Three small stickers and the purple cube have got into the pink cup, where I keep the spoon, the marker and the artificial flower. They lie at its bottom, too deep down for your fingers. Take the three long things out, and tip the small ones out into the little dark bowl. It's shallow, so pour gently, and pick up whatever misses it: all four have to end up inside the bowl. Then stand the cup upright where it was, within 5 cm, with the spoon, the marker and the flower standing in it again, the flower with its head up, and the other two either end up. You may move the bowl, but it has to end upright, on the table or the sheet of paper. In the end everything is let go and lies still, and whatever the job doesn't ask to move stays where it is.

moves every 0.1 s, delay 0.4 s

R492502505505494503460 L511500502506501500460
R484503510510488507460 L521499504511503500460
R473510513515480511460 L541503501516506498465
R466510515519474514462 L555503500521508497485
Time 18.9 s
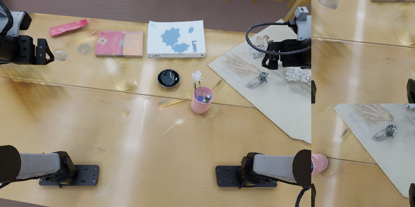C562 R585605336502590544600499498098 L406603342502588548600499496098

R462513515521470516472 L564506499522509495492
R460513517522468516490 L566506502522509494500
R459513517523468516500 L566505505523508493500
R459512516523468516500 L567505506523507492500
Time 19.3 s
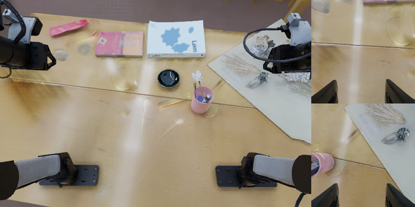C562 R580610337491588546599506508041 L415607341506584553599499490048

R459513515523468517500 L567504505523506490500
R459514514523468518500 L568501506523505489500
R459515513522468519500 L569501506523505488500
R460517512521468519500 L571501505522506488500
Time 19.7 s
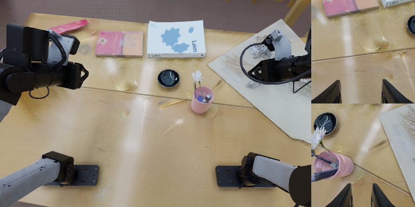C562 R570620339463578551591520535022 L439614337521574564595498470044

R464514509519471517500 L572501504522508488500
R467510506518474515500 L573500502523509489500
R476503503514482511500 L574499500523510488500
R483499501510488508500 L574497498523511487500
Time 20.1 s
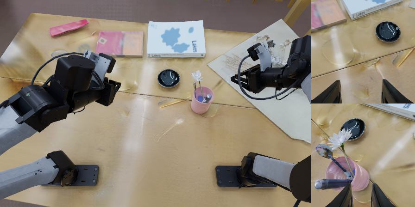C562 R560630341437562547574528561022 L463623333536562570589500455044

R490495500507493505500 L574496498523511487500
R493494499505495504500 L574496496522512486500
R494495498503496504500 L578491493522514485500
R494496498502497504500 L581487490522517484500
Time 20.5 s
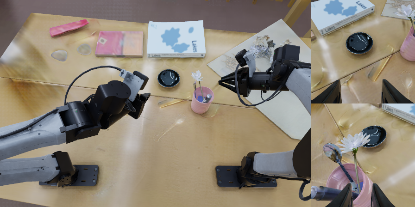C562 R552637343422550538556528578022 L487632330549550571581504441044

R494496498501497504500 L573486490520515485500
R494497498501497504500 L567482491519514486500
R494497497500497504500 L548478494514509488500
R494497497500497504500 L531481498510505491500
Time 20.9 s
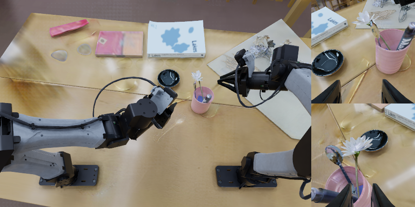C562 R551636344421548538554524581022 L509641327562537569571511430044

R494497497500497504500 L516482499507503493500
R494497497500498504500 L510485500504502495500
R494497497500498504500 L508488499503502496500
R494497497500498504500 L507490499502501497500
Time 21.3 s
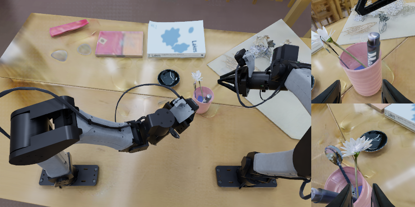C562 R552636344421547538553524581022 L526644324572524565563517424044

R494497497499498504500 L507491499502501497500
R494496496499497504500 L507491499502501497500
R494496496499497504500 L507491499502502497500
R494496496499498504500 L507491499502502497500
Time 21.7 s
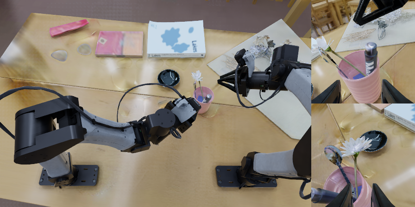C562 R552636344421547539553523581022 L528643325573520565563517424044

R494496497499498504500 L507492499502501498500
R494496497499498504500 L507492499502501498500
R494496497499498504500 L507492499501501498500
R494496497499498504500 L507492499501502498500
R494496497499498504500 L507492498501502497500
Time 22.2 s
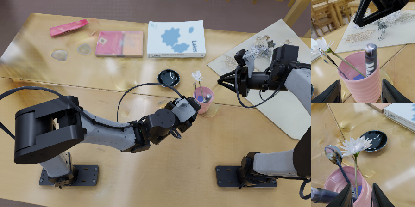C562 R551636344421547538553523582022 L528642325573520565563518424044

R495497497499498504500 L507492499501501497500
R497497498499499503500 L507492499501501498500
R498499498 L507493499501501498500
L507492499501501498500
L507493499501501498500
L507493499501501498500
L507493499501501498500
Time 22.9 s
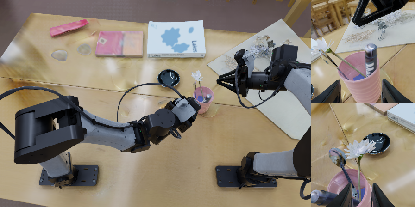C562 R550635344419545537551524582022 L528642325573520565563518424044

L507493499501501498500
L507492499501502498500
L506494498
L504498498
L503499498
L503499498
L503499498
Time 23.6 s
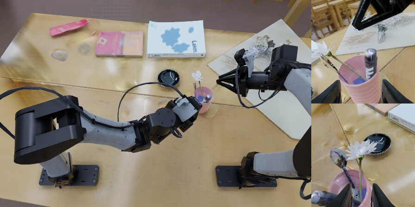C562 R550635343419545537551525582022 L529641325574518565563517424044

L514506503500501499500
L525512508500501498500
L529519514499501500500
L525521518499501503500
L518512518
L514508518
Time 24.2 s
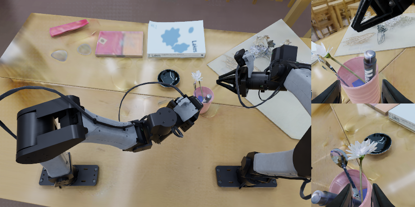C562 R550635343419545537551525582022 L531641325574518565563517424044

L509507516
L508507513
L504507509
L501506507
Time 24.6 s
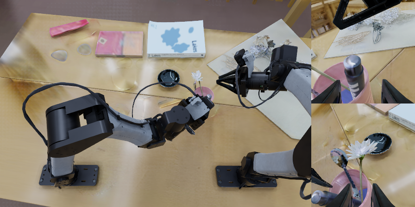C562 R550635343419545537551525582022 L540647329575519564561517423044

L498507505500499503463
L498507505500499503463
L498506505500499502482
L498506505500499502490
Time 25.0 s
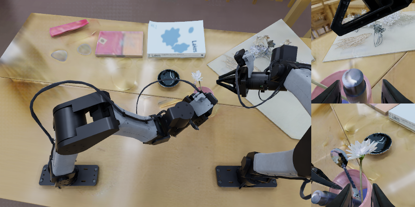C562 R550635343419545537551525582022 L543647332575519563561517423044

L498506505500499502490
L498506505500499502490
L498507505
L498507505
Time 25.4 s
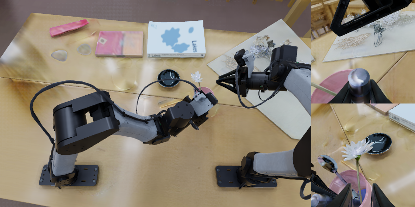C562 R550635343419545537551525582022 L543647332575519563561517423019

L498507505
L498506504
L497490503500499501490
L497473502501498499490
L496463501500497500490
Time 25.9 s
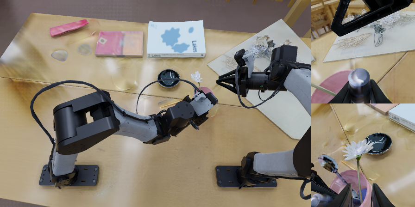C562 R550635343419545537551525582022 L543647332575519563561518423019

L496453499
L497441499501497498490
L497438498501497499490
L497439495499497501490
L496442493498498502490
L487454492493498506490
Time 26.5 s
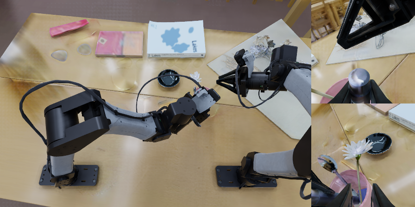C562 R550635343419545537551526582022 L543640332574520564561518423019

L477468492489497510490
L467484492484497514490
L462495491480497517490
L469500493484498513490
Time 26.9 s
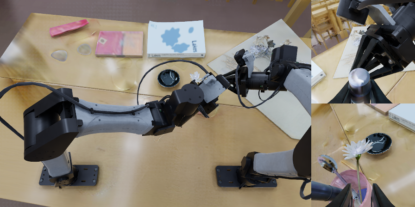C562 R550635343419545537551526582022 L544621331574519565562518424019

L477499495488498509490
L486504498492498505490
L493503500495499503490
L496498501
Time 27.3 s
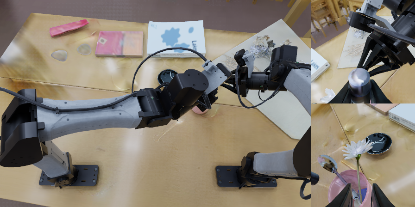C562 R550635343419545537551526582022 L538614329570535563562516423019

L497495502
L498494503
L497493503
L498493503499498498490
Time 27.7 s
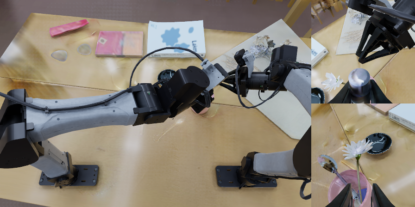C562 R550635343419545537551526582022 L535617327566545560560515422019

L497493503499498498490
L498493503500498497490
L498493503500498498490
L498494503
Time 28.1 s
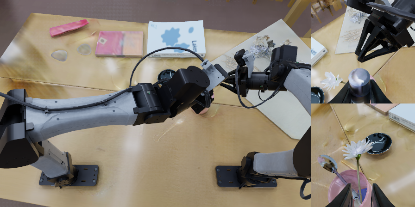C562 R550635343419545537551526582022 L535617327566546559560515421019

L497493503500498498490
L497494503500498498490
L498494503
L498493503
L498494503
L497493503500498498490
L498494503
L498494503
L498493503500498498490
L498493503500498497490
L497493503
L497494503
L497494503
L498494503
L498494503
L498494503
R491505507503502497500 L486503500494498503490
R482511514505504493500 L475512497489497508490
R471520518504504493500 L459527491482496515490
R468520524504505494500 L447533485477495520490
R475515525504506496500 L441534482474495522490
R482512524503506498500 L439537480472495523490
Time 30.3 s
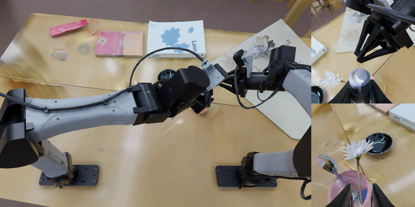C562 R548637343418545536550526582022 L534618327565548558560514421019

R489508521503506499500 L439544479471494525490
R491507517502505499500 L438550478470494528490
R495503513503504499500 L437551475470495529490
R500499512503504499500 L435553474470495530490
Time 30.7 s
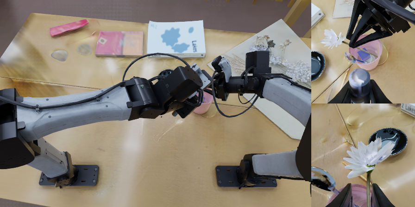C562 R536646344419549533549526583022 L521629324551571549561510421019

R503497510504504498478 L433553473470496530490
R503498509504503498478 L432551472470497530490
R503498508503503498493 L431550471470497530490
R503498507503503498500 L432548470470497530490
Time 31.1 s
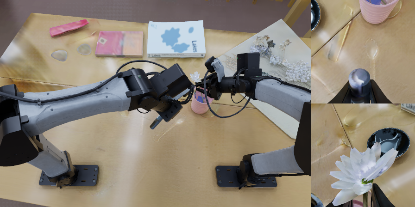C562 R532649347420550533551527582022 L505643321529591529563505423019

R503498507503503498500 L440544473473498526490
R503498507503502498500 L446542476476498523490
R501488508503502498498 L463539482484499514490
R500477509502502498498 L478537488490500508490
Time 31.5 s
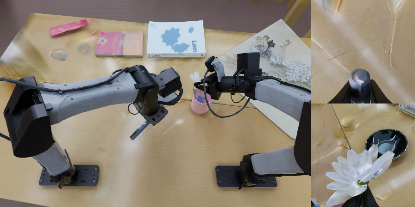C562 R532648347420549535552526581003 L489657317504600506567502426019

R498467512502503498498 L487528490494501504490
R496458515502503498498 L491521492496501503490
R494452517502503498498 L489515491496500503490
R493449518500503498498 L488515491496500504490
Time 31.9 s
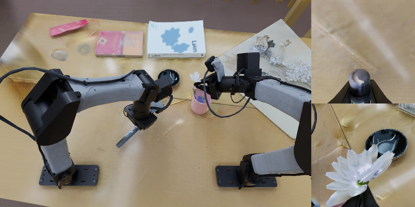C562 R532648347420550534552527581003 L477671313486598488569501428019

R492447519500503498498 L488513491496500504490
R492447518498503497498 L489511492496500504490
R497457507498501493498 L489511492496500504526
R502467497498499488498 L489511492496500504526
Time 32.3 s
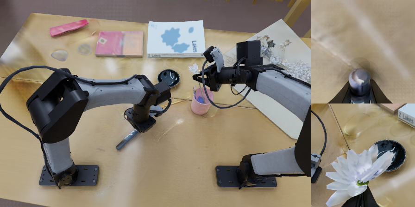C562 R529638351421550534552527581003 L476676313485598486569500427019

R513480474499496479498 L489510493496500505518
R521487456501493472498 L486511494497500506500
R529503442501489467498 L487484497498500506500
R534511435502486465498 L490458499499499505500
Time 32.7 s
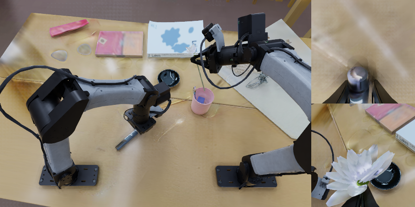C562 R526621356421552534552525582003 L477676312487598485569498427034

R536522437502484466498 L506446507508494499493
R536531441502483467498 L519442513516489493493
R537544445501482469498 L526449512521483488495
R537550449500482470498 L532457510522480486500
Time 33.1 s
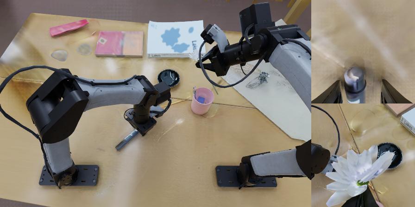C562 R530619344432569526549516585003 L477675312488598485569497427043

R537551456502482472498 L537463511522478484500
R536550461503481474498 L540463514523476482500
R535550465504482476498 L540460517524475480500
R533551469505482477498 L541457518525474478500
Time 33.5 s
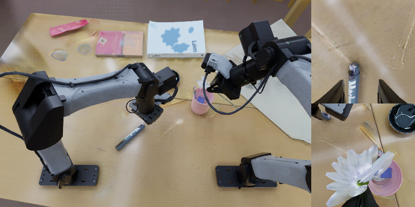C562 R538629325451586515536505593003 L487660318501600501575500434037

R530547473505483479498 L541462519526474479500
R527543477504484481498 L541467520526474480500
R520530485503489487498 L540467520526474480500
R514520490502492491498 L540467521525474480500
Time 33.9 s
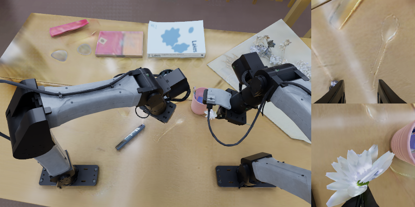C562 R547647309470595503519503598003 L500651320516596523586498449036

R507508498502496496498 L535471519523476482500
R502501501503497498498 L531472516521478483500
R502498503503498499498 L518478512515484488500
R502498502502498499498 L509484508510489493500
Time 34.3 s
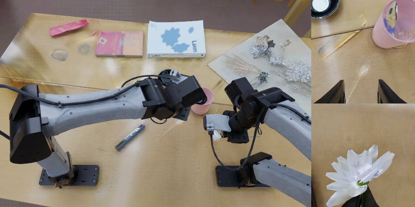C562 R554661299485599497505503600003 L515642323528583549593489466036

R503498502 L499488505505493497500
R503498502 L495490502503496499500
R503498502 L494494500502497501500
R503498502 L494496499502498502500
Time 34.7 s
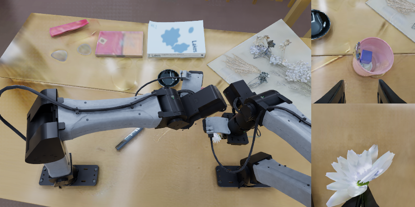C562 R554663299486599498503503600003 L526635326531568566595478478036

R503498502 L494496499502498502500
R503498502 L494496499502498502500
R503498502 L494496500502498502500
R503498501 L494496500502498502500
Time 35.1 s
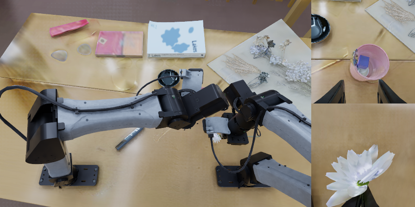C562 R554663299486599498502503600003 L526633326531566568595475481036

R502498501 L494496500502498502500
R502498501 L494496500502498502500
R502499501 L494496500502498502500
R502499501 L494496500502498502500
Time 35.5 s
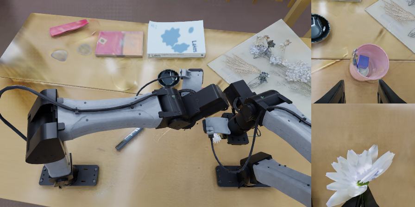C562 R554663299486599498501502600003 L527633326531566568595475481036

R502499501 L494497500502499502500
R502499501 L496497499
R502499501 L497497499
R502499501 L497498499
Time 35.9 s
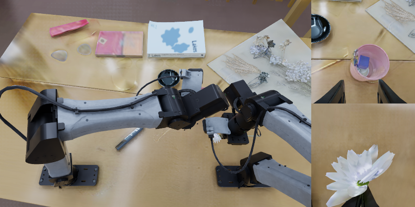C562 R554662299486599498501502600003 L526633326531566569595475481036

R501499501 L497498500
L498498500
L498498500
L498498500
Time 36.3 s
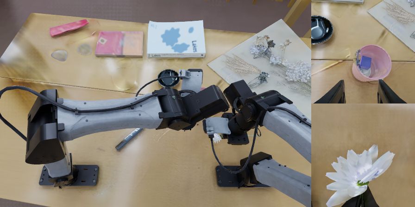C562 R554662299487599499501502600003 L526633326529566570596477481036

L498498500
L498498500
L498498500
L498498500
L498498500
L498498500
L498498500
R513502496500500501498 L503513507498501500500
R526506493500499502498 L508528513497503501500
R523519495500499502498 L512538520497503501500
R510532496499495502498 L513547525496503502500
R498532496498493502498 L512547523496503503500
R496525500500495503498 L511540519497503502500
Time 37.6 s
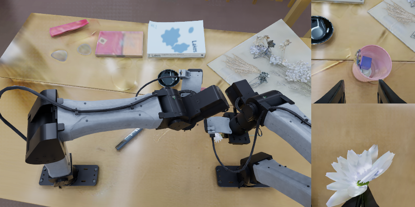C562 R557662300487599501503500600003 L526633327530565570595477481036

R495518501500497503498 L511530514498503501500
R496515499500498503498 L510525512498503500500
R496511498499498502498 L508522508498502501500
R497508497499498502498 L506520505497502501500
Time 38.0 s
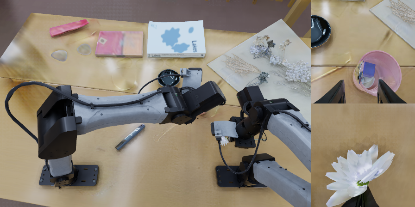C562 R562669298487599499504501600003 L528641334529566569596478482036

R497506497498499502524 L505518503497502501463
R497506496498499502524 L505517502497502501464
R497506495498499502517 L504516503498502501486
R497505495498499502500 L504517502498502502491
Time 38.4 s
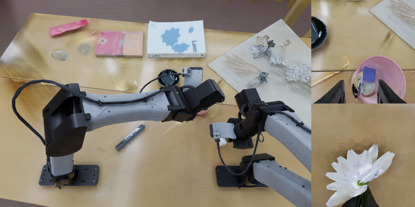C562 R562672299486599500503500600003 L529644336530566569595477481036

R497505494497499502500 L503517503498502502491
R497505494497499502500 L503517503497502502491
R497505494497499502500 L503517503497501501491
R497505494497499502500 L503517503497501501491
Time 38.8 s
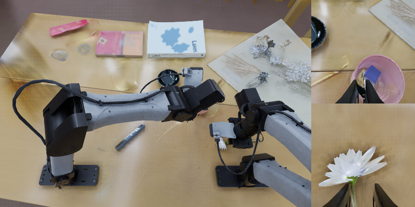C562 R562672299486599501502500600026 L529644336530566569595477481009

R496483492497498504500 L503517503498501501491
R496460490496498505500 L503517503498501501491
R493451503501502513540 L499500501
R489453517505506521540 L495483500
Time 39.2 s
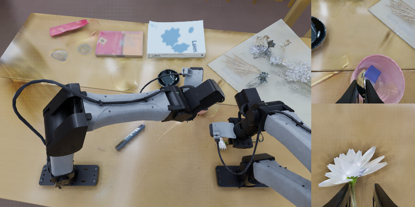C562 R562672299486599501502500600026 L529644336530566569595477480009

R488470524507509528540 L493472499498501502491
R486478531510509532534 L493461498
R485481534512510534524 L492450498498501500491
R484482536514510535508 L490446497
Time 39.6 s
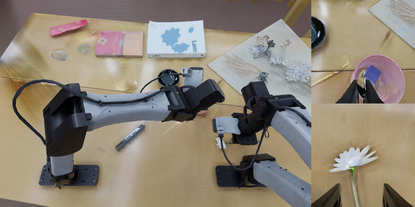C562 R561662301479598503505498600054 L529644336530566569595478480009

R484480537515512535500 L488443495498500501491
R485480536514513536500 L485443493498500501491
R487480535513513536500 L472453486499499502491
R489478536514514536500 L460463481500497503491
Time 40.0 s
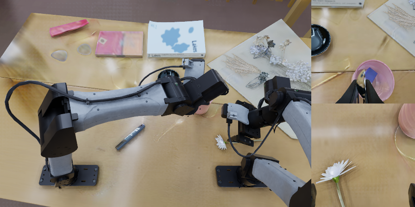C562 R560658308454587514522497597097 L528632336530567568595478480009

R490479532512513533500 L446475472500497503491
R491480528511512530500 L441483465
R493485520507508522500 L438499462
R495489513504506515500 L439509464
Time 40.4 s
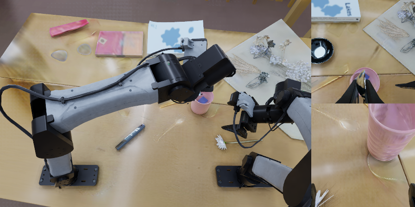C562 R557654318432566531538496592098 L524612334531565569595476481009

R498493509502503508500 L445521467
R499498505500502504500 L452527470
R499499502 L470524479
R498499501 L484519486499499500491
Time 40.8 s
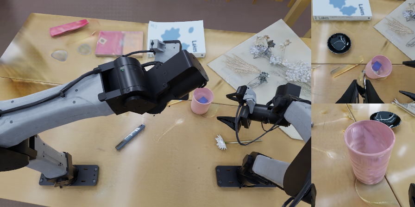C562 R555651325423545544549499587098 L505605323530565570595477481009

R498499500 L498510495
R498499500 L503506499
L505504501
L505504501
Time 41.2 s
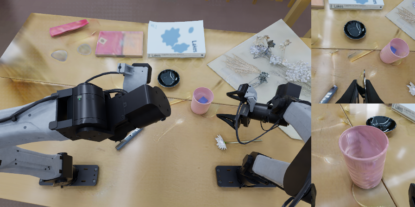C562 R555650326422543546551500586098 L489611313529566569596478480009

L504504501
L504504501
L505504501
L505504501
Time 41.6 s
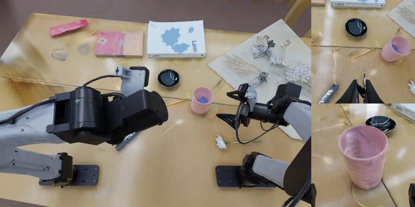C562 R555650326422543547552501586098 L489612312529566569596478481009

L504504501
L504504501
L505504501
L505504501
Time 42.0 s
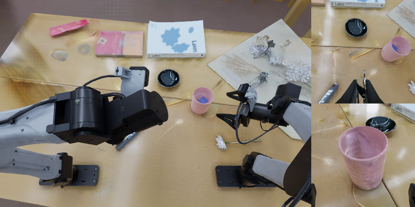C562 R555650326422542547552502585098 L489612312529566569596478481009

L504504501
L504504501
L505504501
L505504501
L504504501
L504504501
L505504501
L504504501
L504504501
L504504501
L504504501
L504504501
L504504501
L504503501
L503502501
L502501500
hold
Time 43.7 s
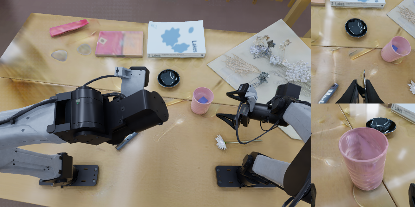C562 R555650326422541547552502585098 L489612312529566569596478481009

hold
R497507510502501496500
R494514519505503493500
R488520525505504494500
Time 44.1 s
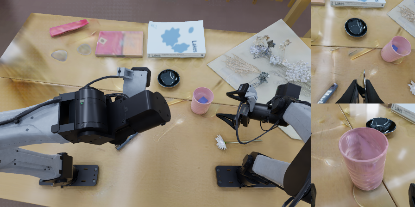C562 R555650326422541547552502585098 L489613312529566569596478482009

R487520532505506495500
R485518535505507497500
R484518537505508498500
R484517535505508499500
R484514534506508499500
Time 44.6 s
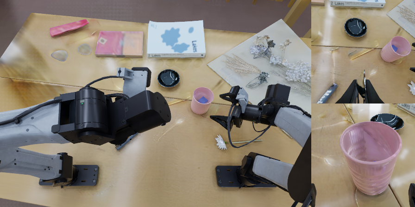C562 R549656327421543544549501587098 L490613312529566569596478482009

R487509529505507499500
R489507523504506500500
R496500519505506500500
R501497516505505499500
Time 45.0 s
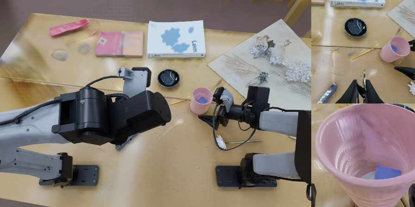C562 R541666332421545542549504587098 L490613312529566569596478481009

R504494514505505499462
R504495512505504499462
R504495511504504499480
R504496510504503499485
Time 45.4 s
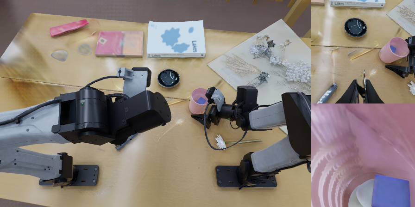C562 R536670335422545543550505586098 L490613312529566569596478481009

R503496510504503499485
R503496510504503499485
R503496510504503498490
R503496509505503498490
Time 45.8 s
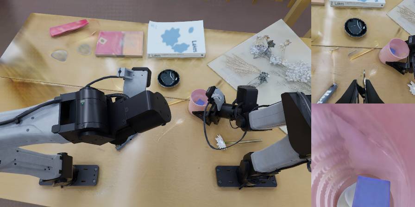C562 R537670336422545544552505585076 L490613312529566569596478481009

R503496509505502498490
R503496509504502499490
R503483509503502499490
R503471510502502499490
R503463512503501495490
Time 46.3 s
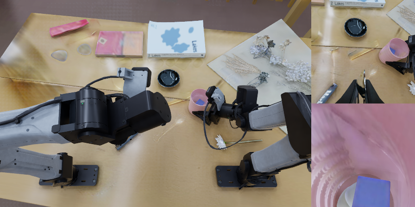C562 R537670336423545545552505585076 L490613312529566569596478481009

R503461516505499491490
R503477520503495482490
R503494524501492475490
R504502530502489469490
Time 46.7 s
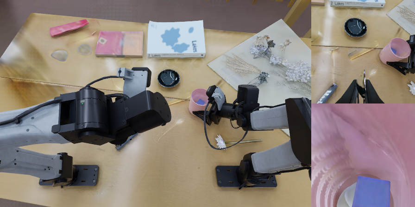C562 R537666336423545544552505585076 L490613312529566569596478481009

R505506533503488465490
R506506534505487463490
R507504535506486462490
R508502536507485462490
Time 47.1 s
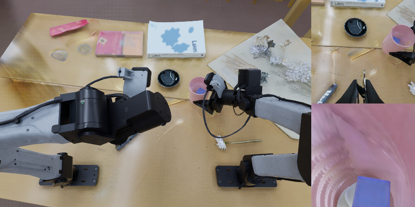C562 R536657343427554541546495589076 L490613312529566569596478481009

R509501537507485462490
R510501537507485462490
R510500537507485462490
R511499538507486461490
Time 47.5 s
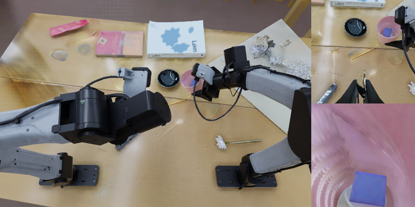C562 R534658353442574532527480594076 L490613312529566569596478481009

R511498538507486461490
R511496539507486462490
R511495539507486462490
R511493537507487466490
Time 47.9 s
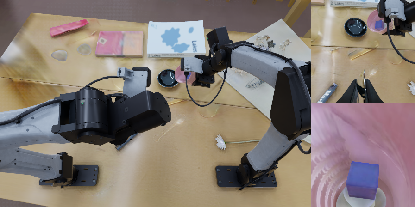C562 R533658365464589529501470595076 L490613312529566569596478481009

R510492533507488469490
R508490526506492478490
R507488522506496486490
R507491514505499493490
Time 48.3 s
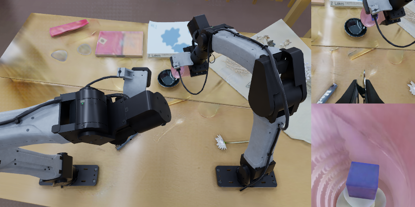C562 R531658377489595530475468591076 L490613312529566569596478481009

R507495509503500496490
R506497507503501497490
R506497507503501497490
R506497507503501497490
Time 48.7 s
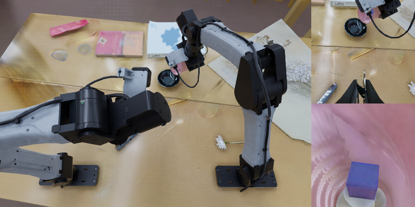C562 R530657383502594533461470587076 L490613312529566569596478481009

R506497507503501497490
R506497507503501497490
R506497507503501497490
R506497507502501498490
R504497506
R502497505
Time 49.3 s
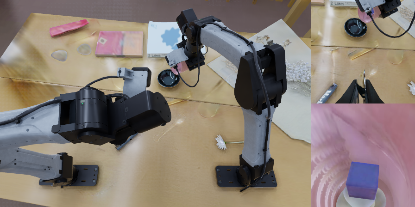C562 R530657383502594533460470587076 L490613312529566569596478481009

R501497505
R501497505
R501497505
R501497505
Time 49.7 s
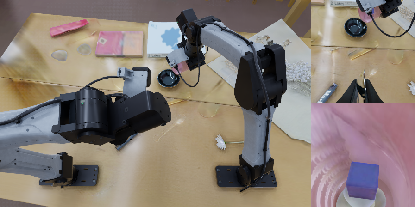C562 R531657384504594534460470587076 L490613312529566569596478481009

R501497505
R501498504
R501499503
hold
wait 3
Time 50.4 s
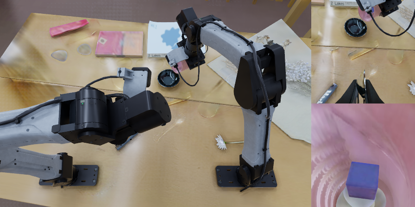C562 R531656385504594535460469586076 L490613312529566569596478481009

R503495504506501494490
R504490508512502488490
R504491509515502482490
R501493505516501478490
R499499501514500476490
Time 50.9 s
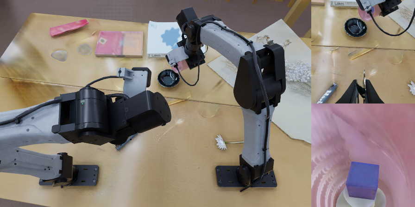C562 R531656385505593536460469586076 L490613312529566569596478481009

R499503499513501476490
R500502499512501477490
R500502498512502478490
R501502497510501481490
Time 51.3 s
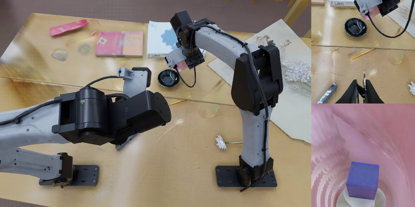C562 R532655387520587545455467583075 L490613312529566569596478481009

R500500496509501483490
R500499496507501487490
R500500497506501489490
R500501496505501490490
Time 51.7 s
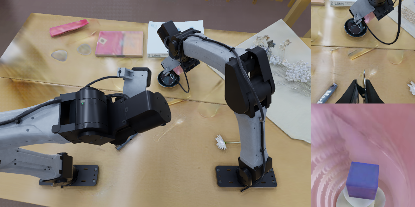C562 R530655387536576554447468579075 L490613312529566569596478481009

R501502495504501491490
R500502495504501491490
R500502494504501492490
R500501495504500492490
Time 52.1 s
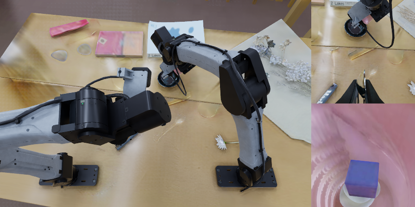C562 R529655387544568559444469577075 L490613312529566569596478481009

R499501494504500492490
R499501495504500492490
R499501495504501492490
R499502495503501492490
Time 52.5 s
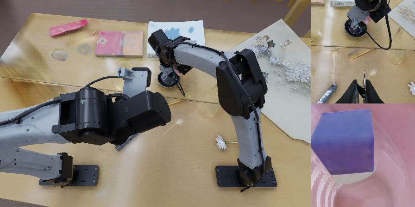C562 R529654386548563561442470576075 L490613312529566569596478481009

R499502494503501492490
R499498495504500492490
R498495495505500492490
R498494495505501491490
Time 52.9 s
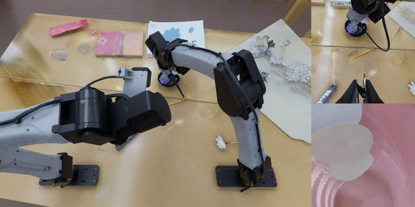C562 R528653386551559563441471575075 L490613312529566569596478481009

R498494495505501491490
R497492495505500490490
R497489496506500490490
R498486495505500490490
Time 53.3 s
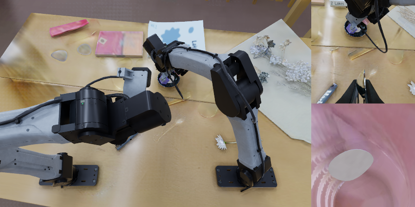C562 R528653386553555564439472574075 L490613312529566569596478481009

R499486495504500489490
R500482495504501491490
R500477496504501492490
R501472496505500494490
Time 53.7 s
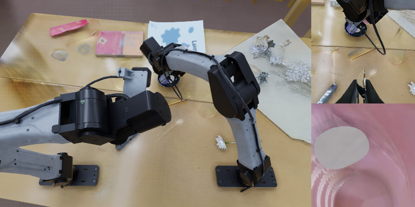C562 R527651385556549566437473573075 L490613312529566569596478481009

R501468496506500495490
R503470498507500497490
R505469500508501498490
R506473499507500499490
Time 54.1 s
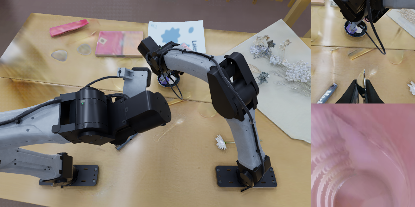C562 R526647385559544567436475573075 L490613312529566569596478481009

R507478498504500498490
R505486497502500497490
R505494496500500496490
R505495496501500497490
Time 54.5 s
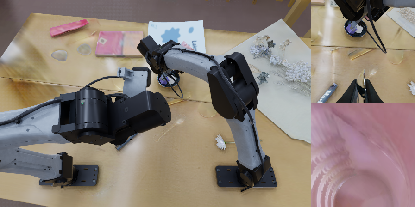C562 R527646385560542568435476572075 L490613312529566569596478481009

R505494496501501497490
R505494496501501498490
R505494496
R504494496
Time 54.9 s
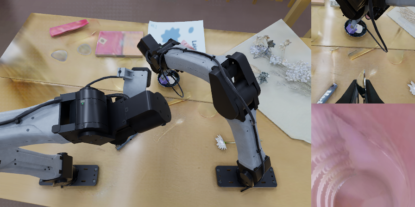C562 R526644385560541569434476571075 L490613312529566569596478481009

R504494496502501498490
R504493497
R504493497
R504493497
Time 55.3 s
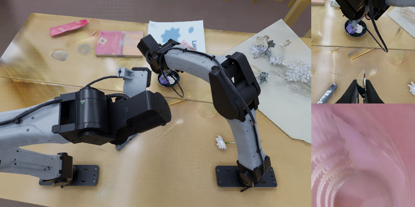C562 R527645385560541569434477571075 L490613312529566569596478481009

R504493497
R504493496
R504494497
R503494497
R503494497
R503494497
R503494497
R503494497
R503494497
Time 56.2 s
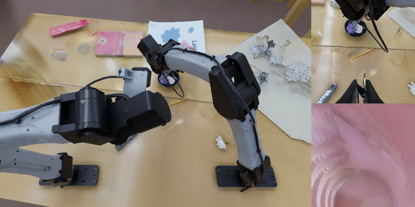C562 R527644385560541569434478571075 L490613312529566569596478481009

R502493498
R500492499
R500491499
R500491499
R500492499
R500492499
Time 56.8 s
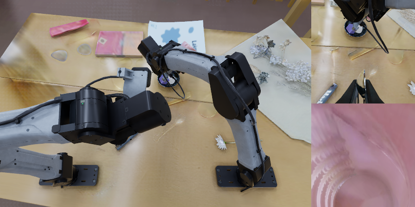C562 R528645385561540568433479572075 L490613312529566569596478481009

R500492499
R499492498497499510490
R498492497492499518490
R498493497487499528490
R498494499484500535490
R498500493484501538490
R497508485484502539490
R492511479488502541490
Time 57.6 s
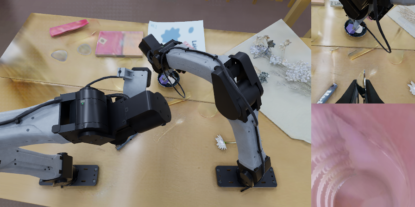C562 R528644384558547567435477572075 L490613312529566569596478481009

R486513477491503543490
R485514475493505543490
R483511477494506544490
R483510476495506545490
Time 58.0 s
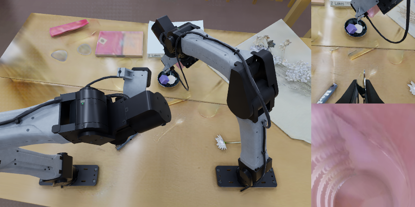C562 R531642383541570558447466578075 L490613312529566569596478481009

R483508477495506545490
R482506477495506545490
R480504479495506545490
R480503479495505546490
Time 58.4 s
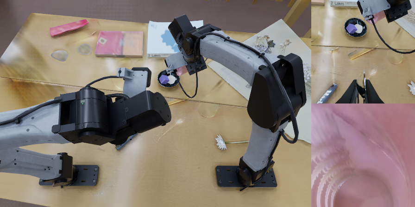C562 R533646374518585550467458584075 L490613312529566569596478481009

R480502479496505546490
R480499479496504546490
R480496479497503546490
R480493480497503546490
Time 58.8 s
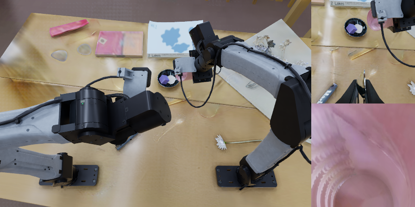C562 R535650365491589544493455589075 L490613312529566569596478481009

R481492479498502546490
R482490479498502546490
R483488479499501546490
R485486479499501546490
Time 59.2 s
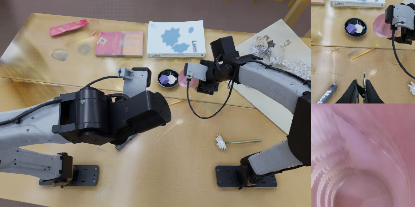C562 R536655355464584541518463591075 L490613312529566569596478481009

R487485479500500545490
R489491480499500541490
R491496481499500537490
R490502488500498527490
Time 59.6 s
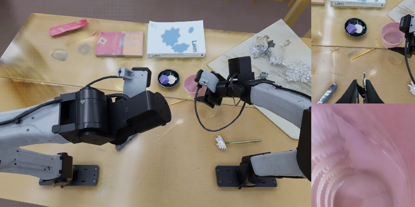C562 R537659346441569543539478589075 L490613312529566569596478481009

R490508494500496518490
R490502500503495512490
R491499501504495509490
R492498498503495508490
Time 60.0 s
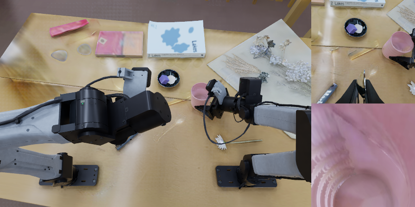C562 R538665338426550546552499585075 L490613312529566569596478481009

R492500496502495507490
R492499495501495507490
R493497495501494506490
R493497495499495506524 L519497506499507497491
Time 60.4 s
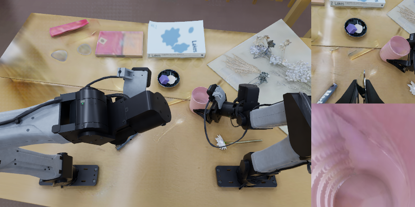C562 R538669338424545546553504584075 L490613312529566569596478481009

R493497494499495506524 L538495511498515495491
R493497494499495506517 L558495523498525496491
R493497494499495506500 L569491533499532497491
R499493485496494506500 L574488538500536497491
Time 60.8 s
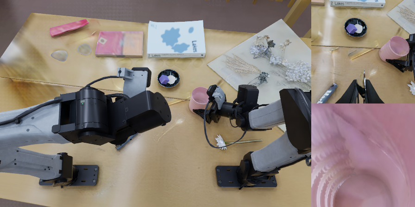C562 R538670338423543547553502585078 L490613312529566569596478481009

R506489475493493506500 L575486537501539497491
R513480472494493506500 L570490533500540499491
R515473472496493507500 L565495530498540501491
R513475473495492505500 L557493527499536501491
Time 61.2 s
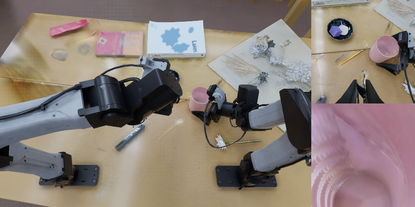C562 R538669338423543547553502585097 L503615321539569561592479466009

R511476474494492504500 L550491524500533500491
R509482473491491497460 L535485515501524498491
R510486473489491491460 L525480510503517496491
R506485473488488484460 L511482501502510496491
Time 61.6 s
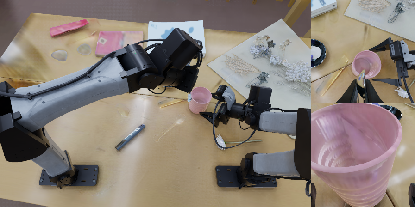C562 R545664334424544549555503583097 L523616336553572545578480440009

R504485472487487478471 L504484498502506496491
R502483472486485474481 L501490498501504497491
R502483472486485471495 L501490498500503497491
R505486470485486470500 L501490498500503497491
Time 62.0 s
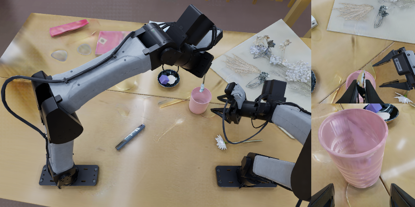C562 R552657331428553544552501585054 L534613343561571535565481426009

R509490469485487469500 L501490498500503497491
R512495465484489469500 L502489499500503497491
R514498464484491469500 L502489499500503497491
R517507458484491469500 L502489499500503496491
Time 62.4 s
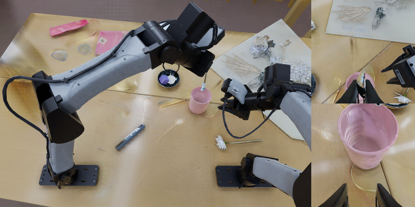C562 R554650326443576531539492592031 L534613343561571535563482425009

R520512454484491468500 L503488499501503496491
R521515452485492468500 L503488500501503496491
R522517451486492468500 L503488500501503496491
R520518454486494471500 L503488500501503496491
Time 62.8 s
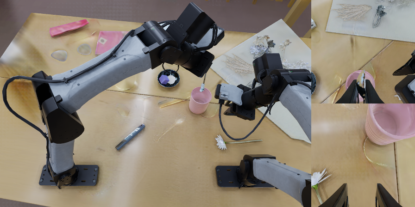C562 R557648319469594516524491597031 L534613343561572534564482425009

R519516459488495474500 L503488500501503496491
R513511472491497481500 L503488500500503495491
R508507481494499488500 L503488500500503495491
R503503490497501494500 L503488500500503495491
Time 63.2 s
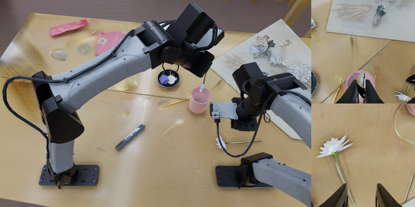C562 R561652306501600505507495600031 L534613342561572534563482425009

R500503494497501498500 L503488500501502496491
R499502493496501500500 L503488500501502496491
R498503493496501501500 L503488501501502496491
R497503492496501501500 L503488501501502496491
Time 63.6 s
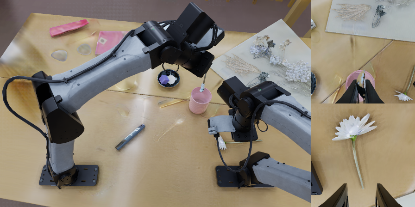C562 R565655300520598502500498600031 L534613342561572534563482425009

R497503492495501501500 L503488500501502496491
R497503492495501502500 L502488501501502496491
R497503492495501502500 L502488501501502496491
R496503492495501502500 L502488501501502496491
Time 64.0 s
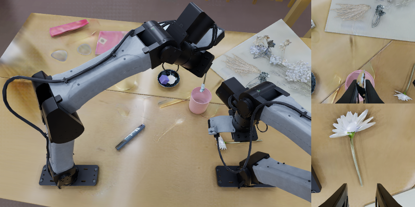C562 R565655300522597503500497600031 L534613342561572534563482424009

R496503492495501502500 L502488501501502496491
R497503492495501502500 L502489501501502496491
R497503492495501502500 L502489501501501496491
R497503492495501502500 L503489501501501496491
R496503492495501502500 L503489501502501496491
R496503492495501502500 L503489501502501496491
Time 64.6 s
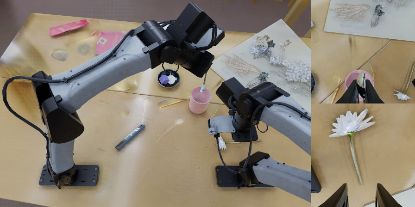C562 R565655300522597503500497600031 L534613342562572533562481424009

R497503492495501501500 L503489501502501496491
R497503493495501501500 L502489500501501497491
R497503493495501501500 L502490500501501497491
R497503493495501501500 L501490500501501497491
R497503493495500501500 L501490500501501497491
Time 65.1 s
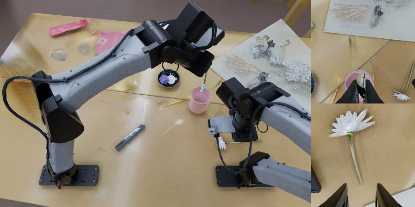C562 R565655300522597503501496600031 L534613342562571533562481424009

R497503493495500501500 L501490500501501497491
R497503493495500501500 L501490501501501497491
R497503493495500501500 L501490501501500497491
R497503493495500501500 L501490501502500497491
R498503493495500501500 L501490501502500497491
R498502494496501501500 L501490501
R499501495 L500491500
R500501497 L500491500
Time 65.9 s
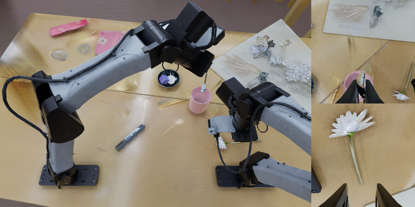C562 R565655300522597503501497600031 L534613342563571532562481424009

R500501497 L500492500
R500501498 L500492500
R497511503501497501500 L498490505505500493491
R495522508504494502500 L497487509509500488491
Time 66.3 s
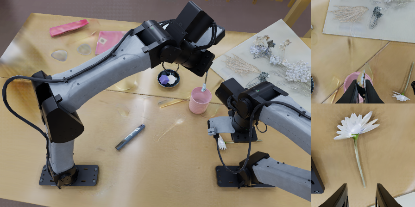C562 R565655299522598500501499600031 L534612342563570533561480424009

R496535507503492501500 L496502508508500489491
R497541508503491501500 L501510507507500490491
R499536508503493501500 L506518505506501492491
R500529509503496501500 L508524503504501493491
R499519510504498502500 L507530503503501495491
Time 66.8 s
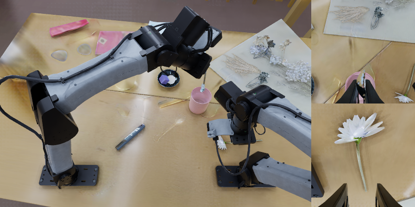C562 R565660298522598500499500600031 L533615343564568534561481423009

R499513509504498501500 L507534503503501496491
R500509507503499501500 L507534503502501496491
R501508506 L507537503501501498491
R502505505 L506532503
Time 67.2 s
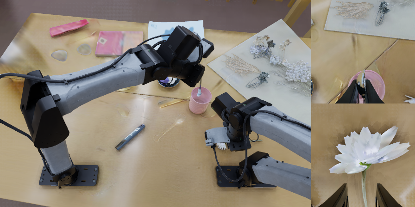C562 R566672297522597499494502600031 L532627344565567536561481423009

R502503504 L506530502
R501501504501499500469 L503525500
R501500504501499500469 L503521500500501500491
R501500503501499500489 L503515500
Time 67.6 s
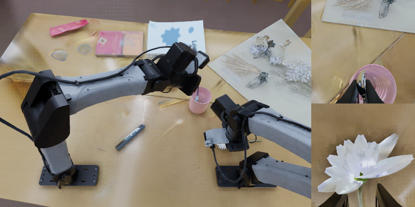C562 R566675297521598500494501600031 L532638344566566536561481423009

R501500503 L503511501
R501500503 L502510500499501500517
R501500503 L502510500499501500517
R501500503 L501511499499501501514
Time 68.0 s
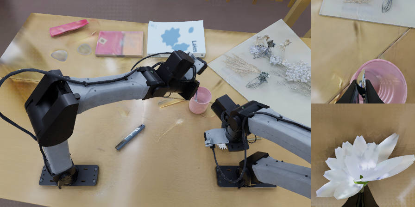C562 R566675298521598501493501600003 L532645344566566536561481423009

R501500503 L501512499
R501500503 L500512499
R501500502 L500512499
R498476496498500502498 L500512499
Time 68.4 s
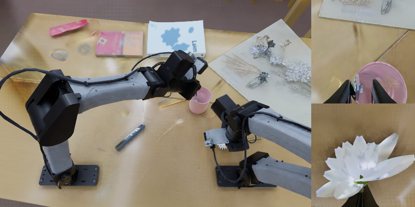C562 R566675298521598501493501600003 L532644344567565537561481423025

R495452491495501505498 L500512499
R486433504498505515498 L490500492498500502500
R479427516501509524498 L479486486497500503500
R476431521501512530498 L469477480496500505500
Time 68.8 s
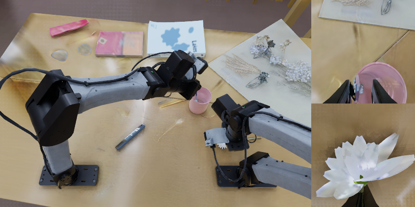C562 R566675298521598501493500600003 L532644344567565537561481423025

R472434523501512533498 L464465478496500504500
R468436527503514535498 L460467477495500507523
R466436530504515537498 L456481475491500513523
R466437536508515539498 L448506471486500522512
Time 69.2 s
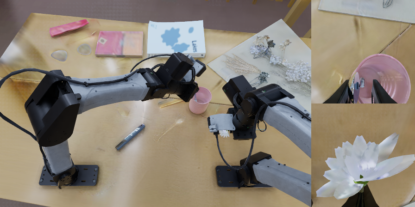C562 R563656304507600505502494600003 L530646342564568535561481423025

R466437543511515540498 L443519469483500529500
R466441544512514540498 L438529468481500533500
R466443545513514540498 L435533469480499536500
R468449544514514540498 L434534469480499537500
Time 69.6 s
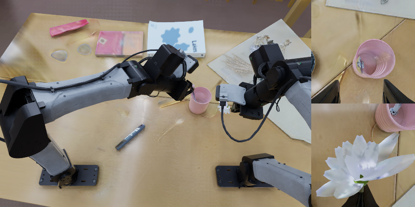C562 R557636315477596514521491597003 L520637337560573532563482424047

R470452544514515540498 L434534468480500537500
R470455543514514540498 L433532465479500537500
R469456541514513539498 L432528465480500536500
R472458537513512536498 L437524467481500533500
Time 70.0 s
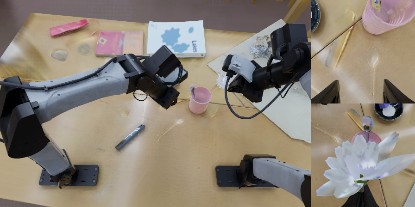C562 R550622327450582529541492591003 L505644329537591518567487426047

R475458534512512534498 L441521469483501531500
R482468525508510526498 L454514474486500524500
R488476518504508519498 L465507479489500518500
R492479511503505512498 L478499486493500510500
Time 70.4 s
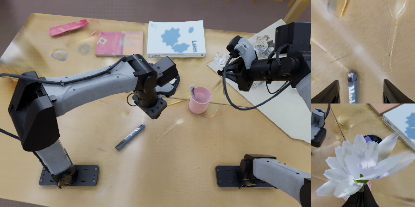C562 R544616339434559546558501582003 L489655321507600499569495428047

R494482506503502508498 L485495490495500507500
R494485503504500505498 L487495491496499506500
R495487502505499504498 L487495491496499506500
R495487501505499503498 L487495492497499506500
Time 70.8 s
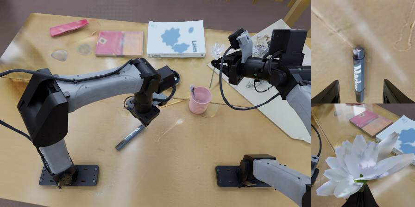C562 R540614346429544556566513574003 L480660315490599489569499428047

R495487501505499503498 L487495492497499506500
R495486501505499503498 L487495492497499506500
R495486501505499502498 L487495492497499506500
R495486500505498502498 L487495492497499506500
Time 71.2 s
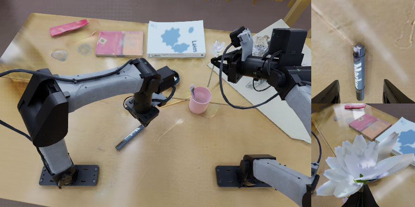C562 R540613346429542557567516572003 L480659315489599488569499428047

R495486500506498502498 L489495493497500505500
R496486501506498502498 L492496495498500503500
R496486501506498502498 L495497497
R496486501506499502498 L497497499
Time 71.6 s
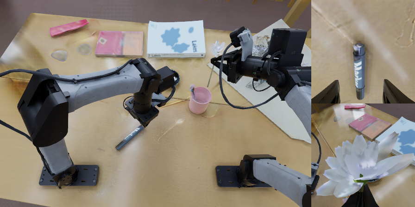C562 R540613346429542557567517572003 L479659315488598487569499428047

R496486501505499502498 L498497499
R496486501506498502498 L498497499
R496486501506498502498 L498497499
R496486501506498502498 L498497499
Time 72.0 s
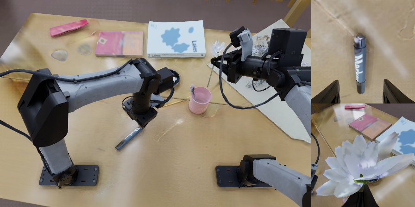C562 R540613346429542557567517572003 L477659313485598485569500428047

R496486501505498502498 L498497499
R496486501505499502498 L498498499
R496487500505499502498 L499498500
R496487500505499502498 L499498500
R496488500505499502498 L499498500
R496489500504498502498 L499498500
R496490500504498502498 L499498500
R496491500504498502498 L499498500
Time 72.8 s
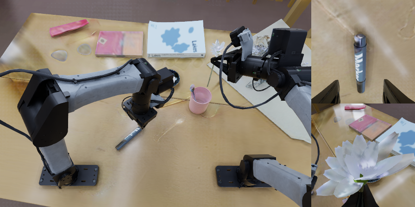C562 R539613347429541557567516572003 L477659313485598485569500428047

R496491500504498501498 L499498500
R496491500503499501498 L499498500
R495494499496498506498 L504511504501500498500
R493496498488498511498 L508524507503501496500
R494510500491498510498 L507538506503501497500
R495522504496498508498 L504547505502502498500
R497531504501499505498 L503544503
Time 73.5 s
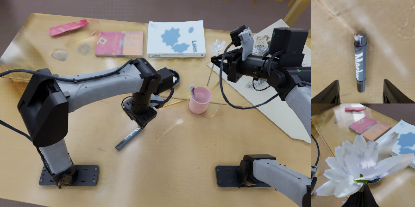C562 R539612347429540557567516572003 L477659313485598485569500428047

R499535505503499504498 L502539502501502499500
R499532506505499503498 L502529502
R499529507507499502498 L503522502501501499500
R498527507507499502498 L501519501
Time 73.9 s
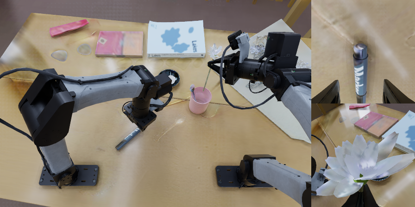C562 R538619346425541552565527571003 L477667313486598486569499428047

R499525507507499502498 L500518500499501501500
R499519507506499502498 L499516499
R498514506506499502498 L499513500
R499508505505499502498 L499511500499501501460
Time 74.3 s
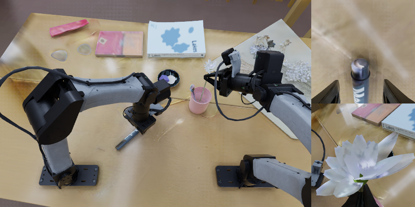C562 R538634345425542551565530570003 L477673313487598487569499427047

R499507503504499502498 L499510499499501501460
R499502503503499502498 L499510499499500501480
R499498503503499502498 L499510499499500501490
R499496503503500502522 L499510499500500501490
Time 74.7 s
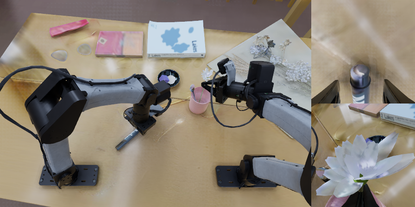C562 R538644345425542551565530570003 L477675313487598486568499427038

R499496503502500502522 L499510499499500501490
R499497502502499502516 L499510499
R499496502 L499510499
R499496502 L499510499
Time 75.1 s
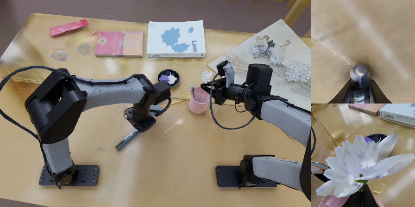C562 R538646345425541552564529571005 L477675313487598486568499427019

R499497502 L499510499
R499497502 L499483500501499501490
R499497502 L500456500503498500490
R504489494500498501500 L516442508512496495490
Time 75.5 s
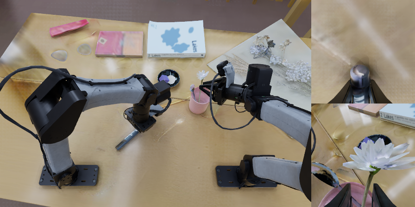C562 R538646345425540552564529571024 L477675313487598486568499427019

R510482486499497501500 L533433516521493488490
R519475480 L544435521529491484490
R524467479501498501500 L549442521531489483490
R533470487500504499500 L550446523533487482490
R540475493497509498500 L552444526534486481490
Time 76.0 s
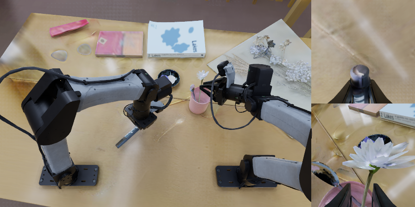C562 R539646344425541552564530570024 L479667315489599491570501429019

R549483504494516496500 L552446528535485481490
R556488513491522495500 L554448529535485481490
R542490513494518495500 L554448529535485480490
R529492511497512496500 L553448529535485480490
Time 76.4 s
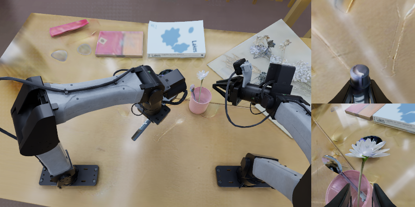C562 R550638341428541556569529566024 L493654319502598517575510435019

R514496505498506498500 L552447528536485480490
R507497503499503499500 L552442528537485479490
R504496503 L552439527537486478490
R503496503 L551437526537486478490
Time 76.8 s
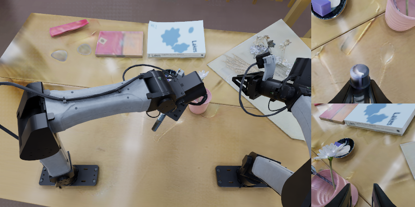C562 R565634344442546567582529550024 L508642325513587547583516447019

R503495503 L550435524537486477490
R503495502 L549434521536486477490
R503495502 L543438517533488479490
R502495502 L536442514529489481490
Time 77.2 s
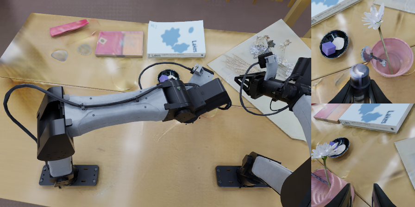C562 R567635345445548568583529547024 L523632331519566572590518460019

R502495503 L523452510522492486490
R502495503 L514460507516494490490
R502495503 L505470503510496494490
R502495503 L501477500507497496490
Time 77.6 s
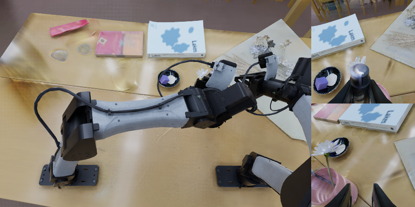C562 R567635345445548568583529547024 L539621337520539590596513473019

R502495503 L500481499505498496490
R502495503 L501483498504498496490
R501496502 L501484498503498495490
R501498501 L500485498503498495490
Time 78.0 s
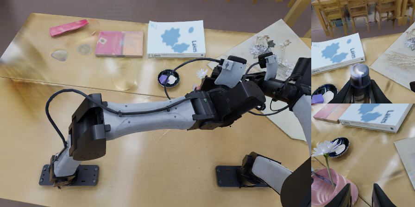C562 R567635345445548568583529547024 L543616340518526595597512479019

L501485498503498495490
L501485498503498495490
L501485498503498495490
L501485498503499495490
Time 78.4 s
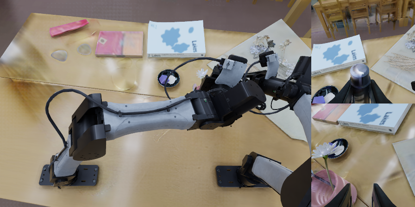C562 R568634345445548569584528547024 L542615340517525595597513479019

L501485498503499495490
L501486498502499496490
L501487497502499496490
L501488497502499497490
L501488497502499497490
L501488497502499497490
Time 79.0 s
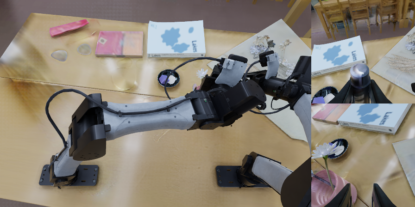C562 R568633345445548569584528547024 L542614340517524596597512480019

L501488497502499496490
L501488497502500496490
L502488497502500497490
L502488497501500497490
L501489497501500497490
L501489497501500497490
L501489497501500497490
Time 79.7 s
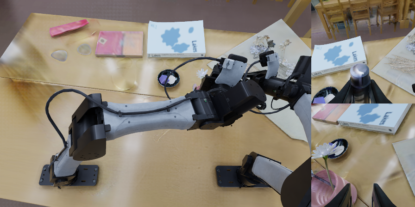C562 R568633345445548569584528547024 L542614340516523596597512481019

L502489497501500497490
L502489497501500497490
L502489497501500497490
L502489497502500497490
R506501499500497503500 L510502497498501495490
R512502499499494505500 L519516497494501494490
R532502503500494506500 L519530497495501493490
R545500505501494505500 L514542496497502494490
R555499507502495504500 L506548495498502496490
R556498506503495503500 L506545495499502495490
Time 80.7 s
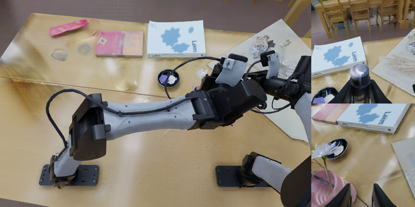C562 R570634346445548569584530546024 L543614341516523596598511481019

R553499505504494503500 L507540496500502493490
R553499505503494504500 L507538496500502493490
R553500506503495504500 L507537496500502494490
R552499506503496504500 L507535496500502495490
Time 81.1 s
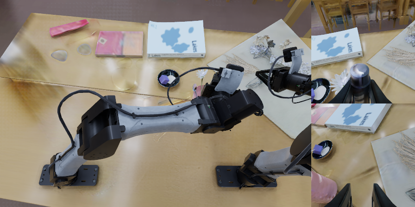C562 R590635350445548569584534543024 L545627341516527595598510481019

R545499504502496504500 L506529496500502495490
R539498504502496503500 L505524496500502496490
R524497501501497503500 L505518495500502496490
R512496499500497502500 L504515495499502497490
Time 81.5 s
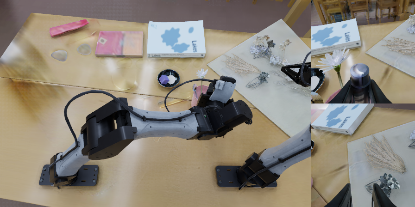C562 R615635356446547570584531544024 L545640341516527595598509481019

R499496495498498503500 L504510495499502498490
R494496495497498503500 L504509496
R492501494497499504500 L503509496499502499522
R492502495497499504500 L503509495499502499522
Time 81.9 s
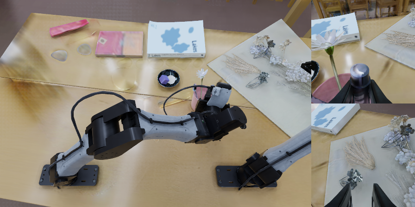C562 R631635358447547571585526546024 L545648341517526595598508481019

R493502496498499503500 L503509495499502499516
R493502496498499503500 L503509496
R493502496498499503500 L503509496
R493502496498499503500 L503509495
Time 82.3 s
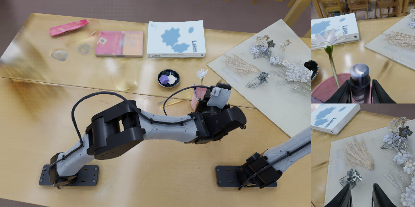C562 R632633358447547570585525547024 L545648341517526595598507481031

R493502496498499504500 L503509495
R493502497498499503500 L503509495
R495502497498499503500 L495493486500500501500
R496502498 L487477477502498501500
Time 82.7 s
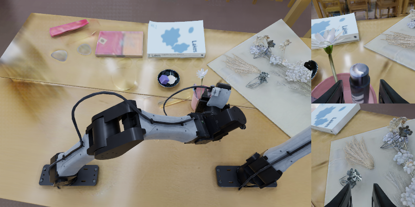C562 R632633358447547570585525547024 L545648341517526595598506481039

R496502498 L487469465502498502500
R497502499 L489460457
R498502499 L500468456502498502500
R498502500 L508480458501497505500
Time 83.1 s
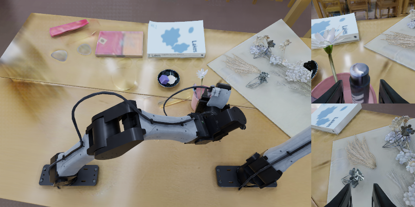C562 R631633357446547569584527547024 L545648340517526595598507481039

R498502500 L517479462501497504500
R498502500 L520486465501497505500
R498502500 L515490474501498504500
R498502500 L511487482500499501500
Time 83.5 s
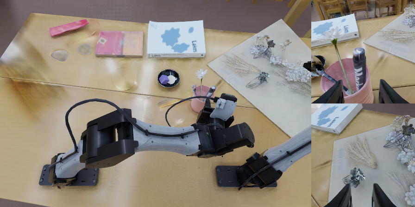C562 R631633357445547569584527547024 L545641326517526595597510480039

R498502500 L501489492
R498502500 L497490498501498500500
R498502500 L495497499
R498502500 L495500499
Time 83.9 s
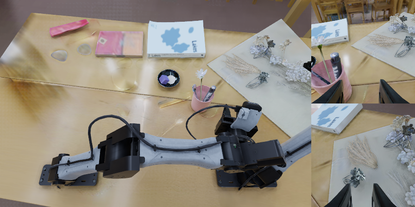C562 R631633357445547569584527547024 L556634315518525595598507479039

R499502500 L497500499
R500502500 L497499499
L497499499
R500502500 L498499499
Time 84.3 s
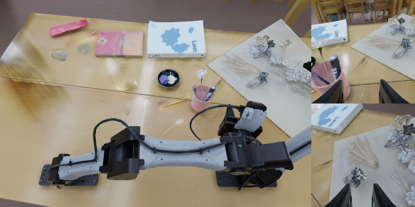C562 R631633357445547569584528547024 L556631314518526595598506480039

R500502501 L498499499
R500502501 L498499499
R500502501 L498499499
R500502500 L498499499
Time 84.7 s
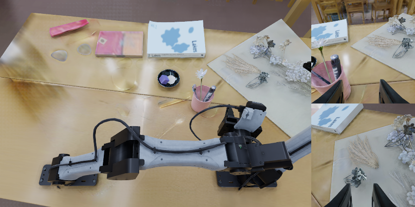C562 R631633357445547569583528547024 L556631314518526595598506480039

R500502500 L498499499
L498499499
L498499499
L498499499
L498499499
L498499499
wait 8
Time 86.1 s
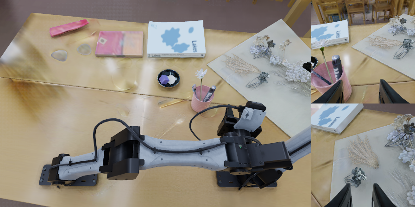C562 R631634357445547569583529547024 L556631314517525595598506481039

hold
hold
hold
hold
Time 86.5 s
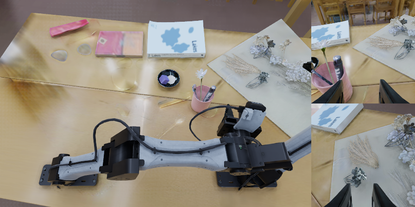C562 R631634357445547569583529547024 L555630314517525595598507481039

hold
hold
hold
hold
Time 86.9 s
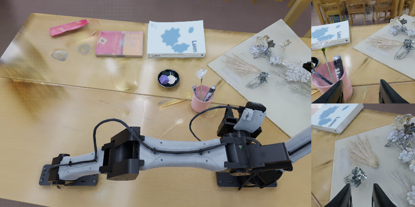C562 R631634357445547569583529547024 L555630314517525596598507481039

hold
hold
hold
hold
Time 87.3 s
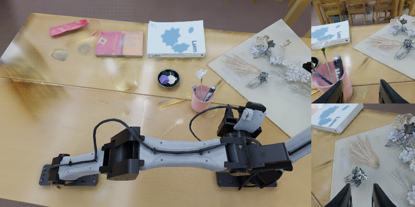C562 R631634357445547569583529547024 L555630314517525596598507481039

hold
hold
hold
hold
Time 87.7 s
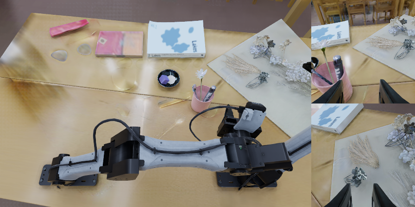C562 R631634357445547569583529547024 L555630314517525596598507481039

done
